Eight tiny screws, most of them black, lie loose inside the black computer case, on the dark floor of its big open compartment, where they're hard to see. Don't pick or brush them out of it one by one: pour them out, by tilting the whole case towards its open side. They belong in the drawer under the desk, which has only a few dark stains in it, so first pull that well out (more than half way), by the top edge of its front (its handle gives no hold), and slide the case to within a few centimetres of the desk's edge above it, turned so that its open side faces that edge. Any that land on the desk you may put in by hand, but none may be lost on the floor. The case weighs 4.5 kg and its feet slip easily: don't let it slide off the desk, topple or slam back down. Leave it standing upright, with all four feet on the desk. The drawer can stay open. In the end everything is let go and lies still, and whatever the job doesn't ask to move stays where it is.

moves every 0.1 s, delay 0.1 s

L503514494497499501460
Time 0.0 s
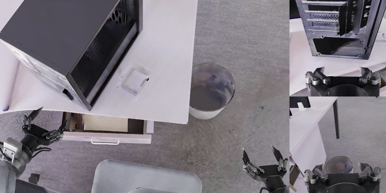C576 R586782281489558581599504511088e568729133 L427783307533559574591500459088e407736160

L507527489494497502460
L511535485492497502460e493489497
L510523489495499500460e487486499
L510525492495499500460
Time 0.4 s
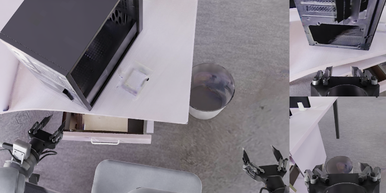C576 R586782281489558581599504511088e568729133 L429792303528565571593500463040e406735160

L508532495494498502466
L511537495492498502483e489508512
L508524497495499501500e486502510
L509524502496499500500
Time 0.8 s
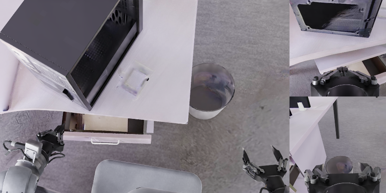C576 R586782281489558581599504511088e568729133 L432804301524572566594500466000e402737164

L508531507495498501500
L510536509494498502500e489522526
L507524507496499501500e485511520
L508524506496500501500
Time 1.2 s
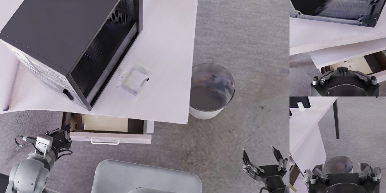C576 R586782281489558581599504511088e568729133 L434815304521576562595500469000e400742170

L507531509495498501500
L509536512494498501500
L507524508496499501500e475504530
L506525506497500502500
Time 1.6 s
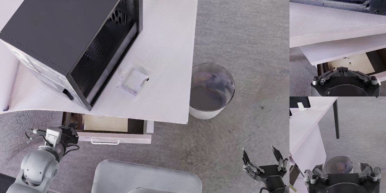C576 R586782281489558581599504511088e568729133 L436826307518580557596499472000e395747180

L507531507496499501500
L507535509495498501500e493515530
L505525507496499501500e489507527
L503521504
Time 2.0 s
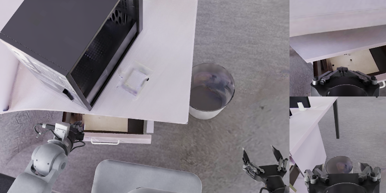C576 R586782281489558581599504511088e568729133 L439837310515583553596500474000e391751190

L502520502
L501520500e489498515
L501516501e485495517
L499513501
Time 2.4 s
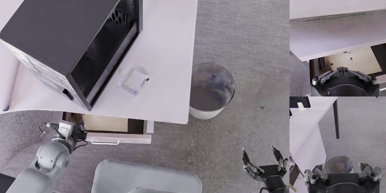C576 R586782281489558581599504511088e568729133 L439844311515584553597499474000e389752195

L500511500
L501508500e490496513
L501507500e487494515
L500507501
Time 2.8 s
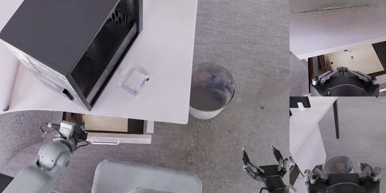C576 R586782281489558581599504511088e568729133 L439848312515584553597500474000e385751200

L500507500
L500507500
L501505500e490494514
L501502500e490494513
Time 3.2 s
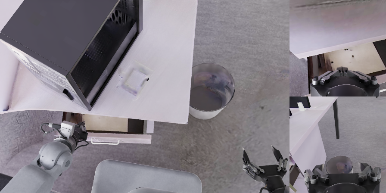C576 R586782281489558581599504511088e568729133 L439851312515584553597499474000e383750203

hold
hold
hold
L500501491
L499500482
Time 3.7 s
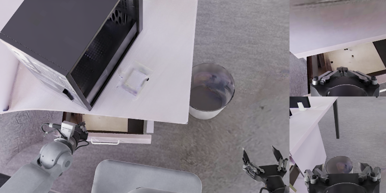C576 R586782281489558581599504511088e568729133 L439851311515584553596500473000e381748204

L498501470
L497500465e488479488
L498504458e488477488
L499506453497501501500
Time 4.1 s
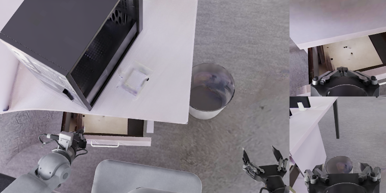C576 R586782281489558581599504511088e568729133 L438849303515582555597500474000e378742200

L499507452497501500500
L499507453496500500500
L499507453496500500500
L498506453
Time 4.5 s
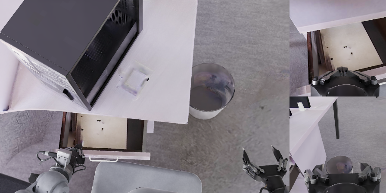C576 R586782281489558581599504511088e568729133 L438849289515583554597500474000e375735194

L498506456
L499506467e501489486
L499505473e502491487
L498504476
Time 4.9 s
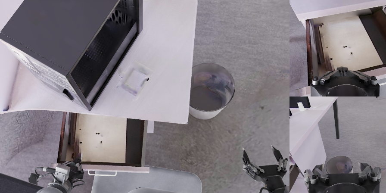C576 R586782281489558581599504511088e568729133 L437850276515583553596500473000e375729190

L498503478
L499503481
L499503483
L499503485
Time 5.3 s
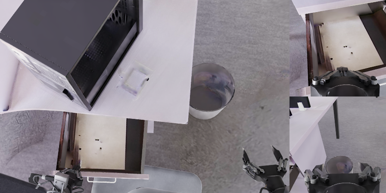C576 R586782281489558581599504511088e568729133 L436850270515583553596500473000e375726187

L499503487
L500503488
L500503488
L500503487
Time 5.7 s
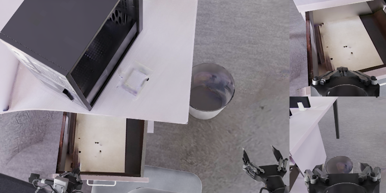C576 R586782281489558581599504511088e568729133 L436850268515583553596500473000e375725186

L500503488
L500503491
L500503493
L500503494
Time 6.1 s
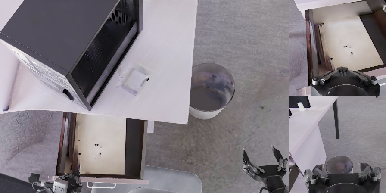C576 R586782281489558581599504511088e568729133 L436850266515584553596500474000e374724185

L500503494
L500502495
L500502496
L500501497
L500501498
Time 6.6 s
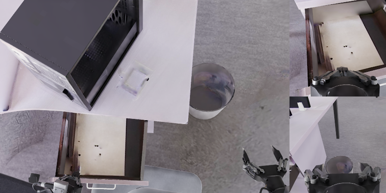C576 R586782281489558581599504511088e568729133 L436850265515584552596500474000e375724185

hold
hold
hold
R495498511500497500487 L498486504502502502500
R490497522499494499487 L497472510505503504500
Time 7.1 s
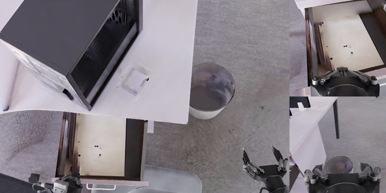C576 R586782282489558580599504511086e570729134 L436850264514584552596500473000e374723185

R487495528500493499490 L498462516507504504500
R487495528500493499500e545503523 L498460521508505504500
R487496528499493499500e550498526 L497460522509506505500
R487498526499493499500 L497461522510506506500e493481504
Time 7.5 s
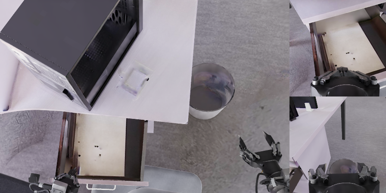C576 R581780292482559579598503520075e584733143 L434838268512581557594509468000e371715187

R487497529500493499500 L496464522511507506500e495483502
R486496532499492499500e548496540 L494467522511507507500
R489496526499494499500e547486535 L494474519510506506500
R490498525499494498500 L496474519510506506500
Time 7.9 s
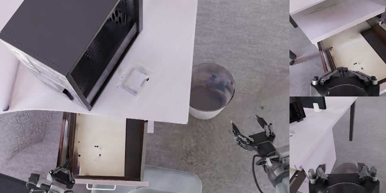C576 R575779304475560576595502530075e602733156 L432826274510574566589522461000e368709189

R486497529499492499500 L494472520511507507500
R490496526500493498500e536483540 L497475519510506505500
R490496526500494498500e537473542 L496475518509506505500
R487498529499493499500 L495472520511507507500
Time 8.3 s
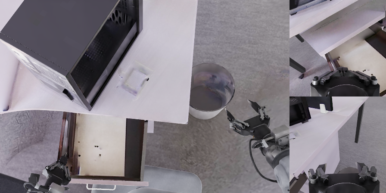C576 R570777314469561573592501539075e616728172 L429818279509567574583535458000e366704192

R491497526499494499500 L497475518510506506500
R491496526499494498500e523475544 L497476517509506505500
R486495529499492498500e520480549 L495471520511508506500
R492494526500493498500 L496475518510507506500e498489504
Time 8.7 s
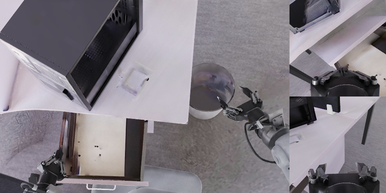C576 R564776325462563568587500548075e626721189 L427809285510558581576548456000e364700195

R489494526500493499500 L496476517510506506500e499491501
R484492529499492499500e497520538 L494473519511506507500
R486491526500493499500e500508535 L496476517509506505500
R487490525500492498500 L497476517509507505500
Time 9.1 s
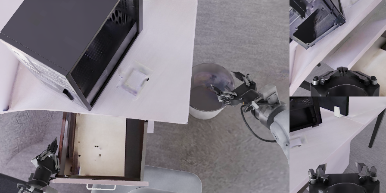C576 R558773335456564563581499558075e628725204 L424800291513548587567561457000e363695197

R482491525499491498500 L495472519511508507500
R484489524500493499500 L496475517510506506500
R485490523499492499500 L496476516509506506500e503493493
R481490524499490499500 L497473517511508507500e505493488
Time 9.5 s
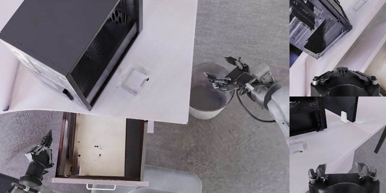C576 R551769344450566556574498568075e627725219 L422792296517539591557571459000e363691198

R486490523500492498500 L495476515510506506500
R485490523499492498500e495489536 L495477514509506506500
R481489525499490498500e491488542 L495473516511507507500
R485489523500492499500 L495476514510506505500e508500482
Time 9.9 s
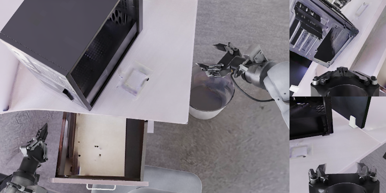C576 R543766352444568548564498577075e626722234 L420784301522529593546581464000e364688195

R486490523499493499500 L496477512509506505500e510502477
R482490525499491498500 L494473514511506507500
R483489522500492499500e488483535 L496476514510506506500
R485491522499492499500e487479534 L496478512509507506500
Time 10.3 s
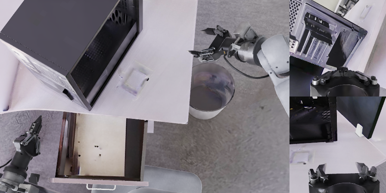C576 R535761361439569540553498585075e620718249 L417776305527520594535589471000e367688189

R483491524499490498500 L497475513511508507500e508506484
R483490522500492498500 L497477512510506506500e509510481
R483492519499493498500 L494476512510505506500
R475492517498490498500 L496473513511508508500
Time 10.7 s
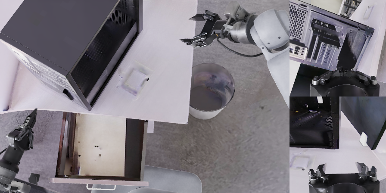C576 R528758368436571531542498591075e614712263 L416768308534512593525595479000e369690185

R477492515499491499500e477482530 L496477512509506506500
R479495512500492498500e478483525 L497478511509506506500e503509494
R479498509499492498500 L500477511510508506500e503511494
R473496507499491499500 L495477512510506506500
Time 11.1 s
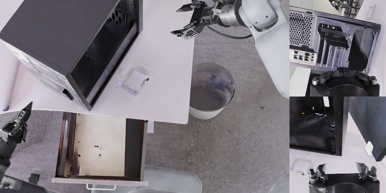C576 R518755373434572521529499596075e605706274 L414761312542504591514598489000e369691184

R489498506500496499500 L498485508506503504500
R492499505500497499500 L501487506504503503500
R489499503499496499500 L502486506505504503500
R486498503499495499500 L501486506505505503500
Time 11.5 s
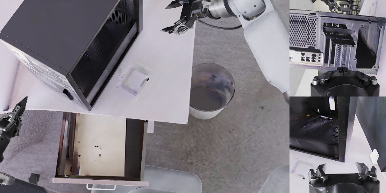C576 R511754374433573515521500598075e598704280 L412756314545500589508600496000e369692184

R490498503500496499500 L502489505504504502500
R494499503e492490506 L502489505504503502500e500505500
R494500502500498499500e494490505 L503491504503503501500
R495500502 L502491504503502501500
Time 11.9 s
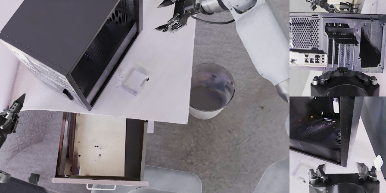C576 R507754375433574511516500599075e593702284 L411753316548498587505600500000e369693184

R494499501500498500500 L502491503503502501500
R495499501500498500500 L503491503503503501500
R495499502500498499500 L503491503503503501500
R497500501 L503493503502502501500
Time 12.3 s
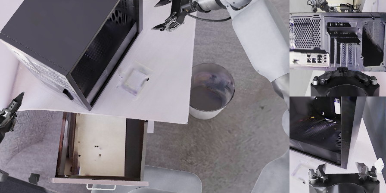C576 R505754375433574509513500599075e591700285 L411752316550496587503600503000e369694184

L504494502
L505495502
L505495501
L504495501
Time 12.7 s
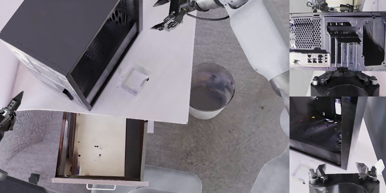C576 R504754376434574508512500599075e590700286 L411751316550496586503600503000e369694184

L504496501
L503497501
L503498501
L502498501
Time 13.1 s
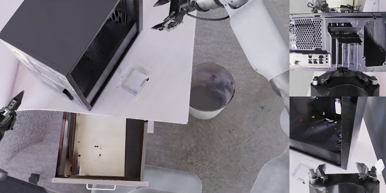C576 R504754376434575509512500599075e590700286 L411751317551495586503600504000e369694185

hold
hold
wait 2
R488502506 L503501506
R479505510 L506502511
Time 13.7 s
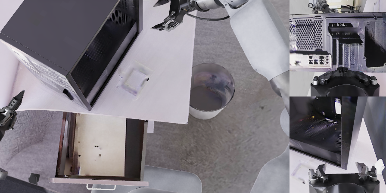C576 R504754376434575509513500599075e589700286 L412750317551495586503600504000e368694185

R474505509500501501500 L507502512
R487504506 L504502507
R490504505 L503501505
R488503505 L502502506
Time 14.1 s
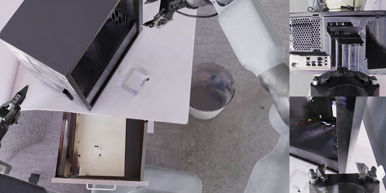C576 R497755379434574509513500599075e584701289 L414751321551495586503600504000e367696188

R485503504 L503502506
R489503504 L502502505
R491502504e492495503 L501502503
R493503503499501500500e494495503 L501501503
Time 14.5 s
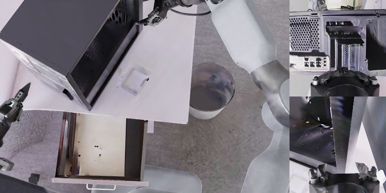C576 R492756381433574509514500599075e580701291 L416751323551495586503600504000e366697190

R495502503 L501502503
R494501503 L501501503
R493501503 L501501503
R494501502 L500501502
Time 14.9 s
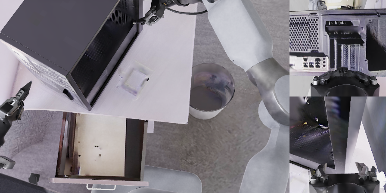C576 R490757382434574509514501599075e577700292 L416751324551495586503600504000e366697191

R496500501
R498500500
R498500500
R498500500
R498500499
hold
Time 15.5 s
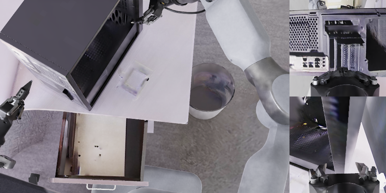C576 R489757383434574509514500599075e576700292 L416751324551495586503600504000e365697192

hold
hold
R499501500501501500460 L501500503
R499501500501501500460 L503500505
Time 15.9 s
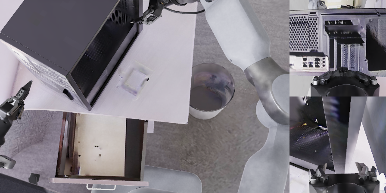C576 R489757383434574510515500599070e576700292 L416751325551495586503600504000e365697192

R499501498500501500460 L503500504
R500500500500501500460 L503500503
R499500497500499500465 L502500504
R499500497500499500465 L503500504
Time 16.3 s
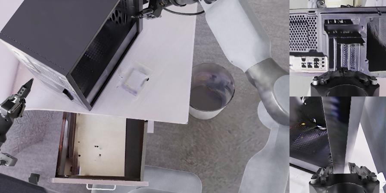C576 R489757383434574511516499599036e577700292 L417751326551495586503600504000e365698193

R499500497500499500465 L502500503
R499500498 L501500501
R499500498 L501500501
R499500498
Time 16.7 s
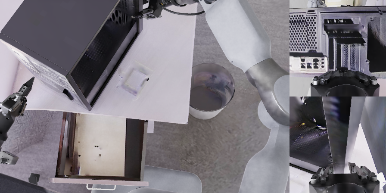C576 R489757383434574511516499599036e577700292 L418751327551495586503600504000e364698194

R499500498
R499500498
R499500498
R499500498
R499500498
R499500498 L501500502
R499500498 L502500504
R499500498 L503500505
R499500498 L503500505
R499500498 L503500505
R499500498 L503500505
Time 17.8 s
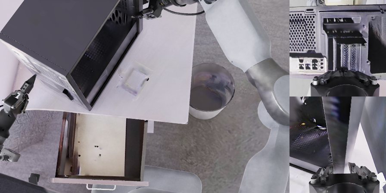C576 R489757383434574511516499599036e577700292 L419751329551495586503600504000e364698196

R499500498 L504500505
R498500497 L500500500
R497500497 L500500500
R497500497
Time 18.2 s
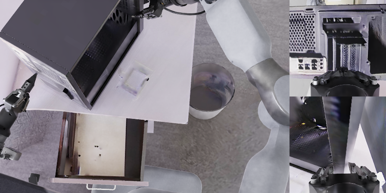C576 R490757383434574512516499599036e577700292 L419752330551495586503600504000e363699197

R497500497
R497500497
R497500497
R497500497
R497500497
R497500497
R499499497500501500490 L501499505
R502499497500502500490 L503499511
R507498494499505501490 L503499518500502500500
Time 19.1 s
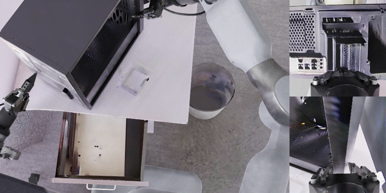C576 R490757383435575513518499598036e579700291 L419752331551495586503600504000e363699199

R510498491499507501490 L503499521500504500500
R511498485500509501490 L502498522501505500500
R511498482500511501490 L501498522501505500500
R509498477500511501490e535502479 L500499522500505500500
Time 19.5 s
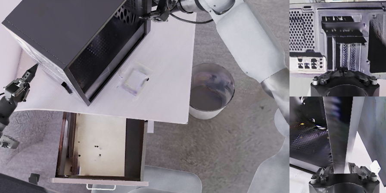C576 R498757381438575524534499594035e591702285 L420752340556495583504600504000e360699209

R507498475500510501490e532495479 L499499520500505500500
R505498471499509500490 L500499518501505501500
R504498469499510500490 L500499517501504501500
R502499468500509500490 L501499515500504500500
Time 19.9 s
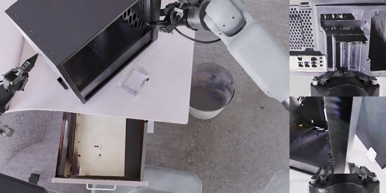C576 R503757375442574534550499587034e602699277 L419752346560495580503600504000e359698218

R499499469500506500490 L502499512500504500500
R496499473499504500490e511481489 L502499509500504500500
R493499476499503500490e507483492 L503500507500503500500
R492499478499502501490 L503500505
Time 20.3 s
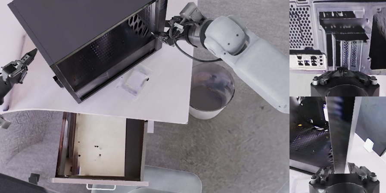C576 R507757368448574541560498580033e609691271 L419752350564495577504600504000e358696225

R491499480499501501490 L504500503500502500500
R491499483499500501490e502486497 L504499502
R490499484499500501490e500481498 L504499502
R491499485 L504499502500502500500
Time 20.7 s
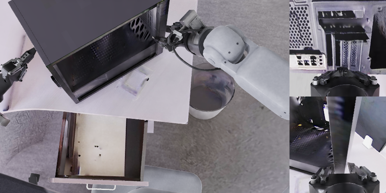C576 R508757364450574544565498576033e611688269 L419752352565495576504600504000e358696228

R490499485499499501490 L504499502
R490499485499500501490e499484498 L504499502
R490499485e497479499 L504499501500502500500
R490499487 L505499500
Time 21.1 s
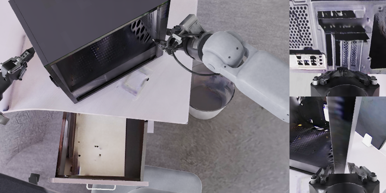C576 R508757362451574546567498574033e612683268 L419752353566495575504600504000e358695230

R490499490 L504499500
R489499491 L504499500
R489499491 L504499500
R489499491 L504499500
R489499491 L504499500
R489499491 L504499500
R489499491 L504499500
R490499489499499501490 L504499500
R490499486499500501490 L504499501
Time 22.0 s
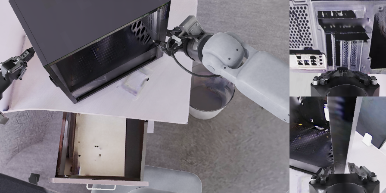C576 R508757361452574546567498574033e611680268 L419752353566495575504600504000e358695231

R491499479499503502490e501486496 L505499504500503500500
R491499473499505502490e501482494 L505499506500504500500
R491499466499506501490 L506500508500505500500
R490499462499508501490 L506500509500505500500
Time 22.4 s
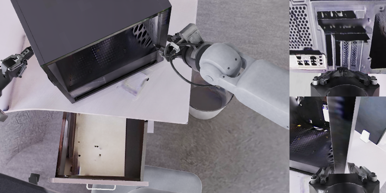C576 R509757357456574551574498567032e612677266 L419752354568494573504600504000e359694235

R488499459499509501490 L506500508500505500500
R486499457499508501490e499492499 L506500507499505500500
R484499456498508501490e496492502 L506501506499505500500
R483499456499507501490 L507501505500505500500
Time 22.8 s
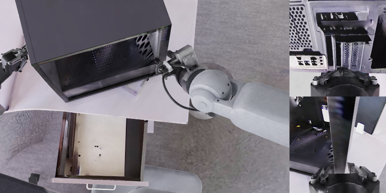C576 R509757345466574558585498553032e613676264 L420751358572494569504600504000e360691243

R481499455499507501490 L507501504500505500500
R479499454499508501490 L507502502499506501500
R481499468 L505502500499504501500
R482500472500501501490e491507512 L506502499500503500500
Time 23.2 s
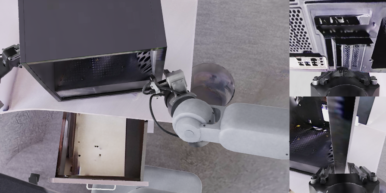C576 R507757332475574562592499538032e610675268 L421751360576494565504600504000e361689250

R483499473500503501490e488509515 L507502498500504500500
R482500470499502501490 L508502498499504500500
R484500477499500501490 L507502498499503500500
R486500480499500501490 L507502497
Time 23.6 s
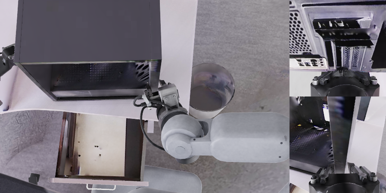C576 R505757325480574564595498531032e606677272 L422751360577494563504600504000e362689252

R486500481499500501490 L507502497499503500500
R486500482 L507502497499503500500
R487501484500499501490 L507502497499503500500
R488501485 L507502497499503500500
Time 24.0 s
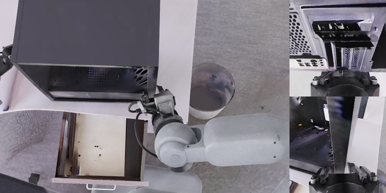C576 R503757321483574565596499527032e602677276 L422751360578494562505600504000e362689253

R489501486499498501490e488488506 L507502497
R489501487e487484506 L507502497
R489501487499498501490 L507502496
R489501487 L507502496500503500500e503496507
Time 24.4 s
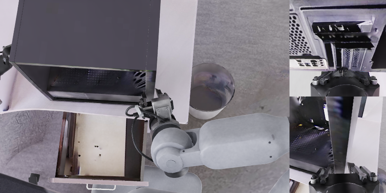C576 R502757319484574566597499524032e599674278 L422751360579494561505600503000e363689254

R490501489 L507502496e503496507
R491501490e492493504 L507502497
R491501491e492493504 L507502497
R491501492 L507502497
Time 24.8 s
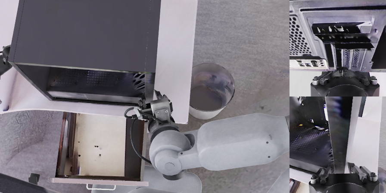C576 R502757318485574566597499523032e598672278 L423751360579494561505600504000e363688255

R491501492 L507502497
R491501492 L507502497
R491501492 L507502497
R491501492 L507502497
R494501496500497500540 L501501499499502501540
R498501499500497500540 L496500500499502501540
R499501498499495500538 L486495491499499501540
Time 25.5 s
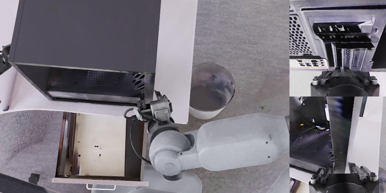C576 R500757317483574565597500525046e598671278 L422751360580494560505600504016e363689253

R506500500500495499519e512492488 L478490481499496501533
R505500498501494500506e513493487 L471485477499493499520
R505500499501496499500 L481487486501495499510
R505500498501496499500 L488482484502495499500
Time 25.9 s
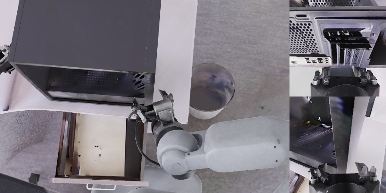C576 R500758316477574563594501533074e602670274 L414748354577497564503600501058e359694234

R503499498501494499500 L490481476500495500500
R505501497500494499500 L486476470501493499500
R504500499501496499500 L492481482501496499500e505501466
R505500499501496499500 L496483480500497499500e505492471
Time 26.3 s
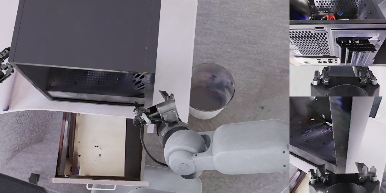C576 R501758315472574562591501541075e606669270 L410742345572497569502600502059e360704212

R504500498500495499500 L499484474499497501500
R505500498501494499500 L497480467500495500500
R504500500501496500500e511505490 L498484479500497500500
R505501499500496500500e511506489 L499485479500497500500e508480475
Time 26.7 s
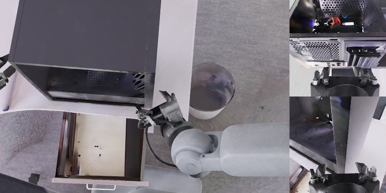C576 R501758314467573560588500548075e610670266 L409735336569498572502600501059e364702198

R504501498500495499500 L498482474500496500500e511474470
R505501498501494499500 L497482467498495501500
R504500499501496499500 L498488478499497501500
R506501499501497499500 L500485479500497500500
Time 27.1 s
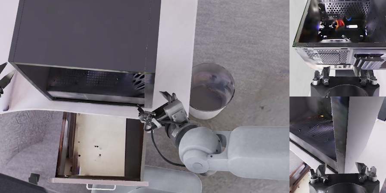C576 R502758313463573557584500554075e614671261 L409728326565499576501600501059e369695185

R505500499501495500500 L500483474499496500500e518475472
R507501498501494500500 L499479468499495500500e525471466
R506500500501496499500 L500488479
R507501500501496499500 L509485484500500500500
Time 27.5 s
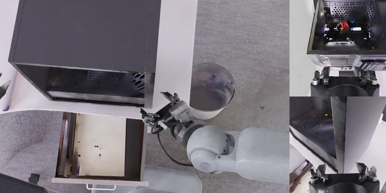C576 R503758312458573554579501561075e618672256 L409722316562499579501600500059e375688175

R508501500501494500500 L517480485500502500500
R511502501501495500500 L521476482500503501500
R508501503 L513485488
R508501502501497500500 L517487495500503500500
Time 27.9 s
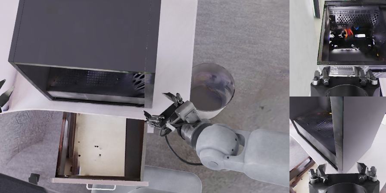C576 R504759311453572551574501567075e622673250 L415714310564500577500600500059e380683169

R510501501501495500500 L525485498499506500500
R514502502501495500500 L533482498499508500500e497488506
R510501503501497500500 L522489499500505500500e498493504
R511502503502497500500 L522489498500505500500
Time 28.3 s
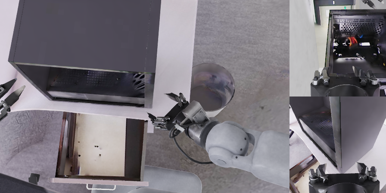C576 R507759310448571548569501573075e626675243 L425708309569500572500600500059e380679170

R512501502502495500500 L526485499500506500500
R515503502501495500500 L533482499500508500500
R511501504 L522489499500505500500
R511502503501497500500 L522492505500505501500
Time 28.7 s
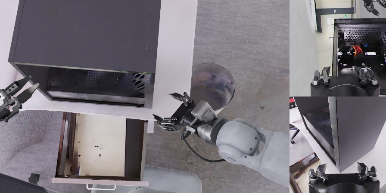C576 R510760309444570545563501578075e628676236 L435702309575499566501600500059e378676173

R512502502502495500500 L526491513499506500500
R515503504502496500500 L530490515500507500500e479518524
R510501504e502497491 L519494510500504500500e486526513
R509501504501498500500e501496493 L512493512501503499500
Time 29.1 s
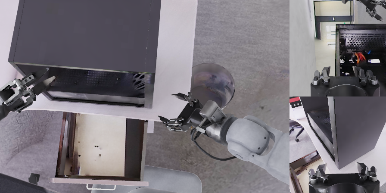C576 R513760309440568542557500582075e630678231 L445700313580501560500600499059e373678181

R508501502501497500500 L510498515
R509501504501498500500 L509500515500502500500e487521518
R507500504 L506500512e490525514
R507500504501499500500 L504497511
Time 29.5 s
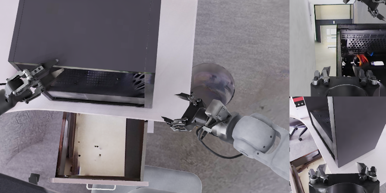C576 R515761308438568539553501584075e631677229 L450699318582501557500600499059e368685187

R506500503 L503499509
R506501504 L503501507500501500500
R504500503501500500500 L502501506e496512508
R504500503 L501501506e496513507
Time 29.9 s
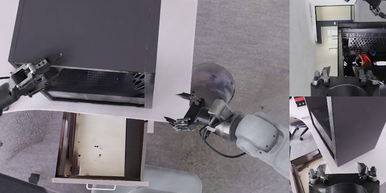C576 R516761308437567538552501585075e631678227 L452698321583500556500600500059e366689191

R505501504501500500500 L501499506
R505500504502499499500 L501500506
R504500504 L500501504
R503500503 L499501502
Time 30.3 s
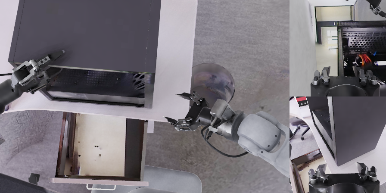C576 R517761308436567537550500586075e631678226 L453698323583500556500600500059e365691194

R503500503 L498501502
R503500503 L498501502
R502500503 L498501502
R501501502
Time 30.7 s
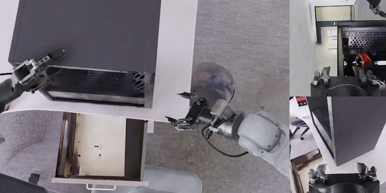C576 R517761309436567538550499586075e631678226 L453698323583500556500600500059e364691194

hold
hold
hold
L500500500500501500460
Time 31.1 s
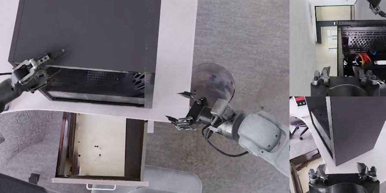C576 R517761309436567538551499586075e631678226 L452698323583500556500600500059e364691194

L500500500500501500460
L500500499500501500460
L501499499500500500471
L500502499500500501482
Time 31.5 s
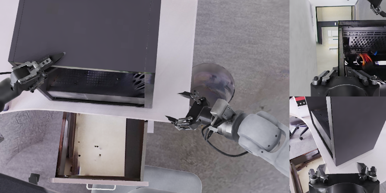C576 R517761309436567538551499586075e631678226 L452698324583499556501600500017e364691195

L500502499500500500484
L500502499500500500484
L500502499499500500484
L500502499
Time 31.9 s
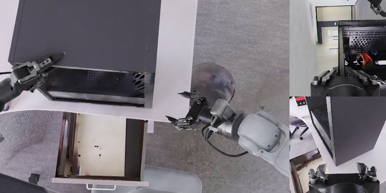C576 R517761309436567538551499586075e631678226 L452698324583499556501600501016e364692194

L500502499
L500502499
L500502499
L500502499
L500502499
L500502499
L500502499
L500506499
L500509499
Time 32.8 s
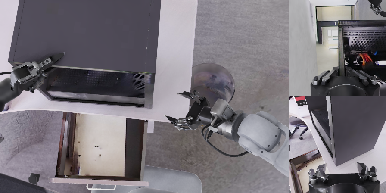C576 R517761309436567538551499586075e631678226 L452698324583499556501600500016e364692194

L500511497500501501490
L500513494500501501490
L500513488502500501490
L499513482502500501490
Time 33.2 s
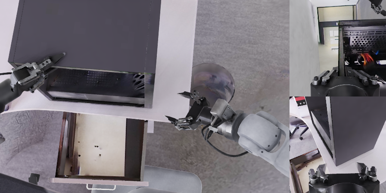C576 R517761309436567538551499586075e631678226 L452697323583496556502600504017e365692193

L499513476503501501490
L498513472505501501490
L498514468506500501490
L498515467506500501490
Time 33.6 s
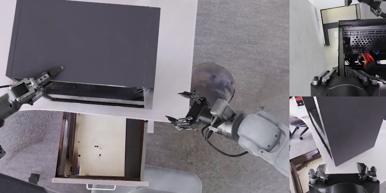C576 R517761309436567538551499586075e631678226 L451697313583490555503599514017e369695184

L498515468507500501490e520499470
L498515468507500501490e520494473
L498516471505500500490
L498515475504500500490
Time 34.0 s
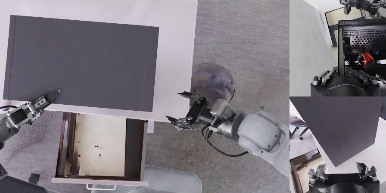C576 R517761309436567538551499586075e631678226 L450699300583482553503596528017e377697172

L498514480503500501490e511490487
L499512489e501477497
L499511492499500501490
L499511491501500502490
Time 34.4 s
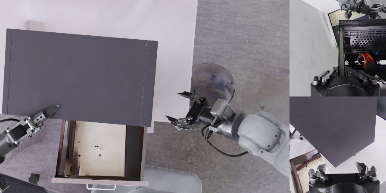C576 R517761309436567538551499586075e631678226 L450700293582477552505594534017e381694167

L499511490e500481500
L499510493500500501490e497475504
L499509494500500501490
L499508496
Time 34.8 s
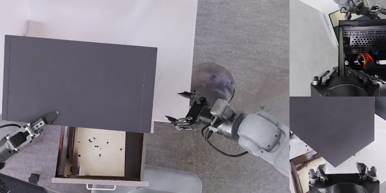C576 R517761309436567538551499586075e631678226 L450701290582476552504593537017e382689166

L499508496e499491502
L499508495500500501490e499490502
L499508495
L499507496
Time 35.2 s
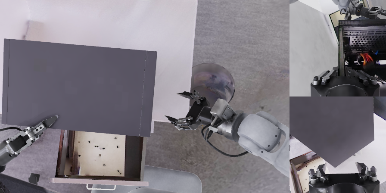C576 R517761309436567538551499586075e631678226 L449702288582475551504592539017e382687166

L499507498
L500507499
L500506500
L500506500
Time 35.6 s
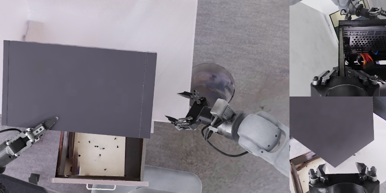C576 R517761309436567538551499586075e631678226 L449702287582475551504592539017e383686166

L500506500
L500506500
L500506500
L500506500
L500505503
L500504506497500501490
L501503513495500502490
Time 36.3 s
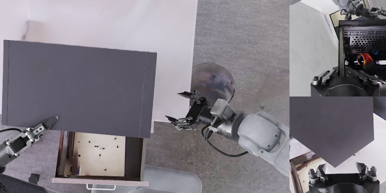C576 R517761309436567538551499586075e631678226 L449702288582475551505592538017e382686167

L501502518493500502490
L502502523492501502490
L502503526491501502490
L502505527490501503490
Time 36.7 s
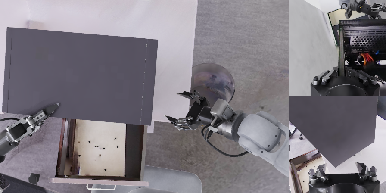C576 R517761309436567538551499586075e631678226 L450700296582479553505595531017e378685172

L502506527490501503490
L502507527490501504490e486506519
L502509527489501504490e487511519
L502509525490501504490
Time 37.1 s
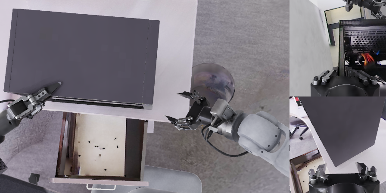C576 R517761309436567538551499586075e631678226 L451698307582486555504598519018e372684181

L502510523491501503490
L501511512494500503490e493509510
L501511510495500503490e495513508
L501510512494501502490
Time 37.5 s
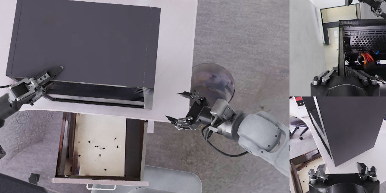C576 R517761309436567538551499586075e631678226 L452697315582492556503599511017e368686187

L501510510495501502490
L501510507495501502490
L501509507495500502490e497509506
L501509506496501503490e497512506
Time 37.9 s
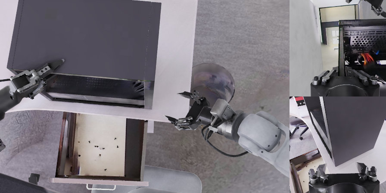C576 R517761309436567538551499586075e631678226 L452697320583495556503600506017e366688191

L501508505497501502490
L501507504496501501490
L501506503496501501490
L501505503497501501490
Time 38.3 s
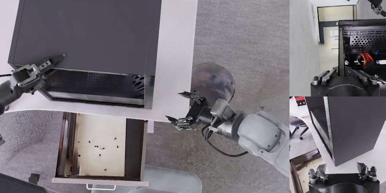C576 R517761309436567538551499586075e631678226 L452698322583497556502600503017e365690193

L501503503e498507503
L501503501e499507501
L501503501
L500503501
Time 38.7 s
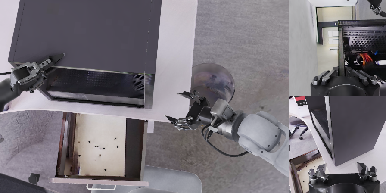C576 R517761309436567538551499586075e631678226 L452698323583499556501600501016e364692194

L500503501
L501503501
L501503501
L501503501
L500503501
L500502501499500501540
L501500501499500501540
L495498490499500500538
L491498481500500500518
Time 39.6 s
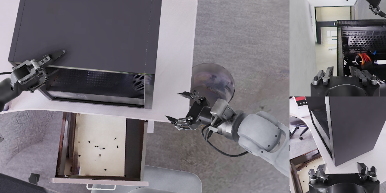C576 R517761309436567538551499586075e631678226 L452698323583500556500600500047e365691194

L490499483500499500505
L493499486
L494499487e508506485
L494499489e507506487
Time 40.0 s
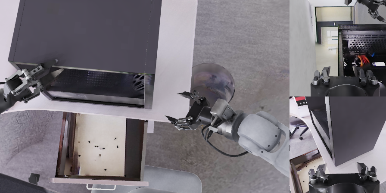C576 R517761309436567538551499586075e631678226 L449698317583500556500600499058e368691186

L495498491
L496499493
L497502493e505449502
L497504494e506456503
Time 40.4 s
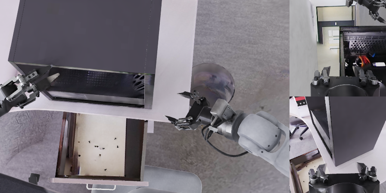C576 R517761309436567538551499586075e631678226 L447697313583499556501600501058e371684182

L497503494
L497502494
L498501496
L500500498
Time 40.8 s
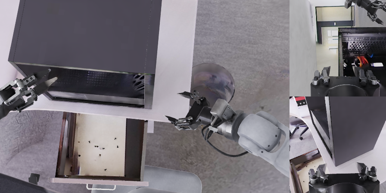C576 R517761309436567538551499586075e631678226 L446698311583500556500600500058e373672183

hold
hold
hold
hold
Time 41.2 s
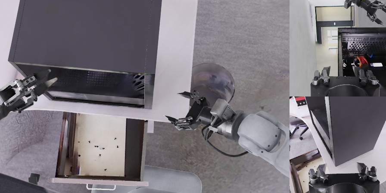C576 R517761309436567538551499586075e631678226 L446698311583500556500600500058e373671183

hold
hold
hold
hold
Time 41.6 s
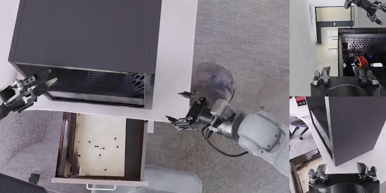C576 R517761309436567538551499586075e631678226 L446698311583500556500600500058e373671183

hold
hold
hold
hold
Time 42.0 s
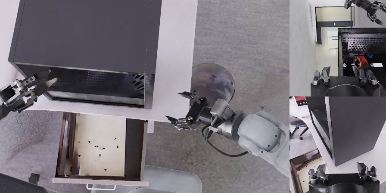C576 R517761309436567538551499586075e631678226 L446698311583500556500600500058e373671183

done
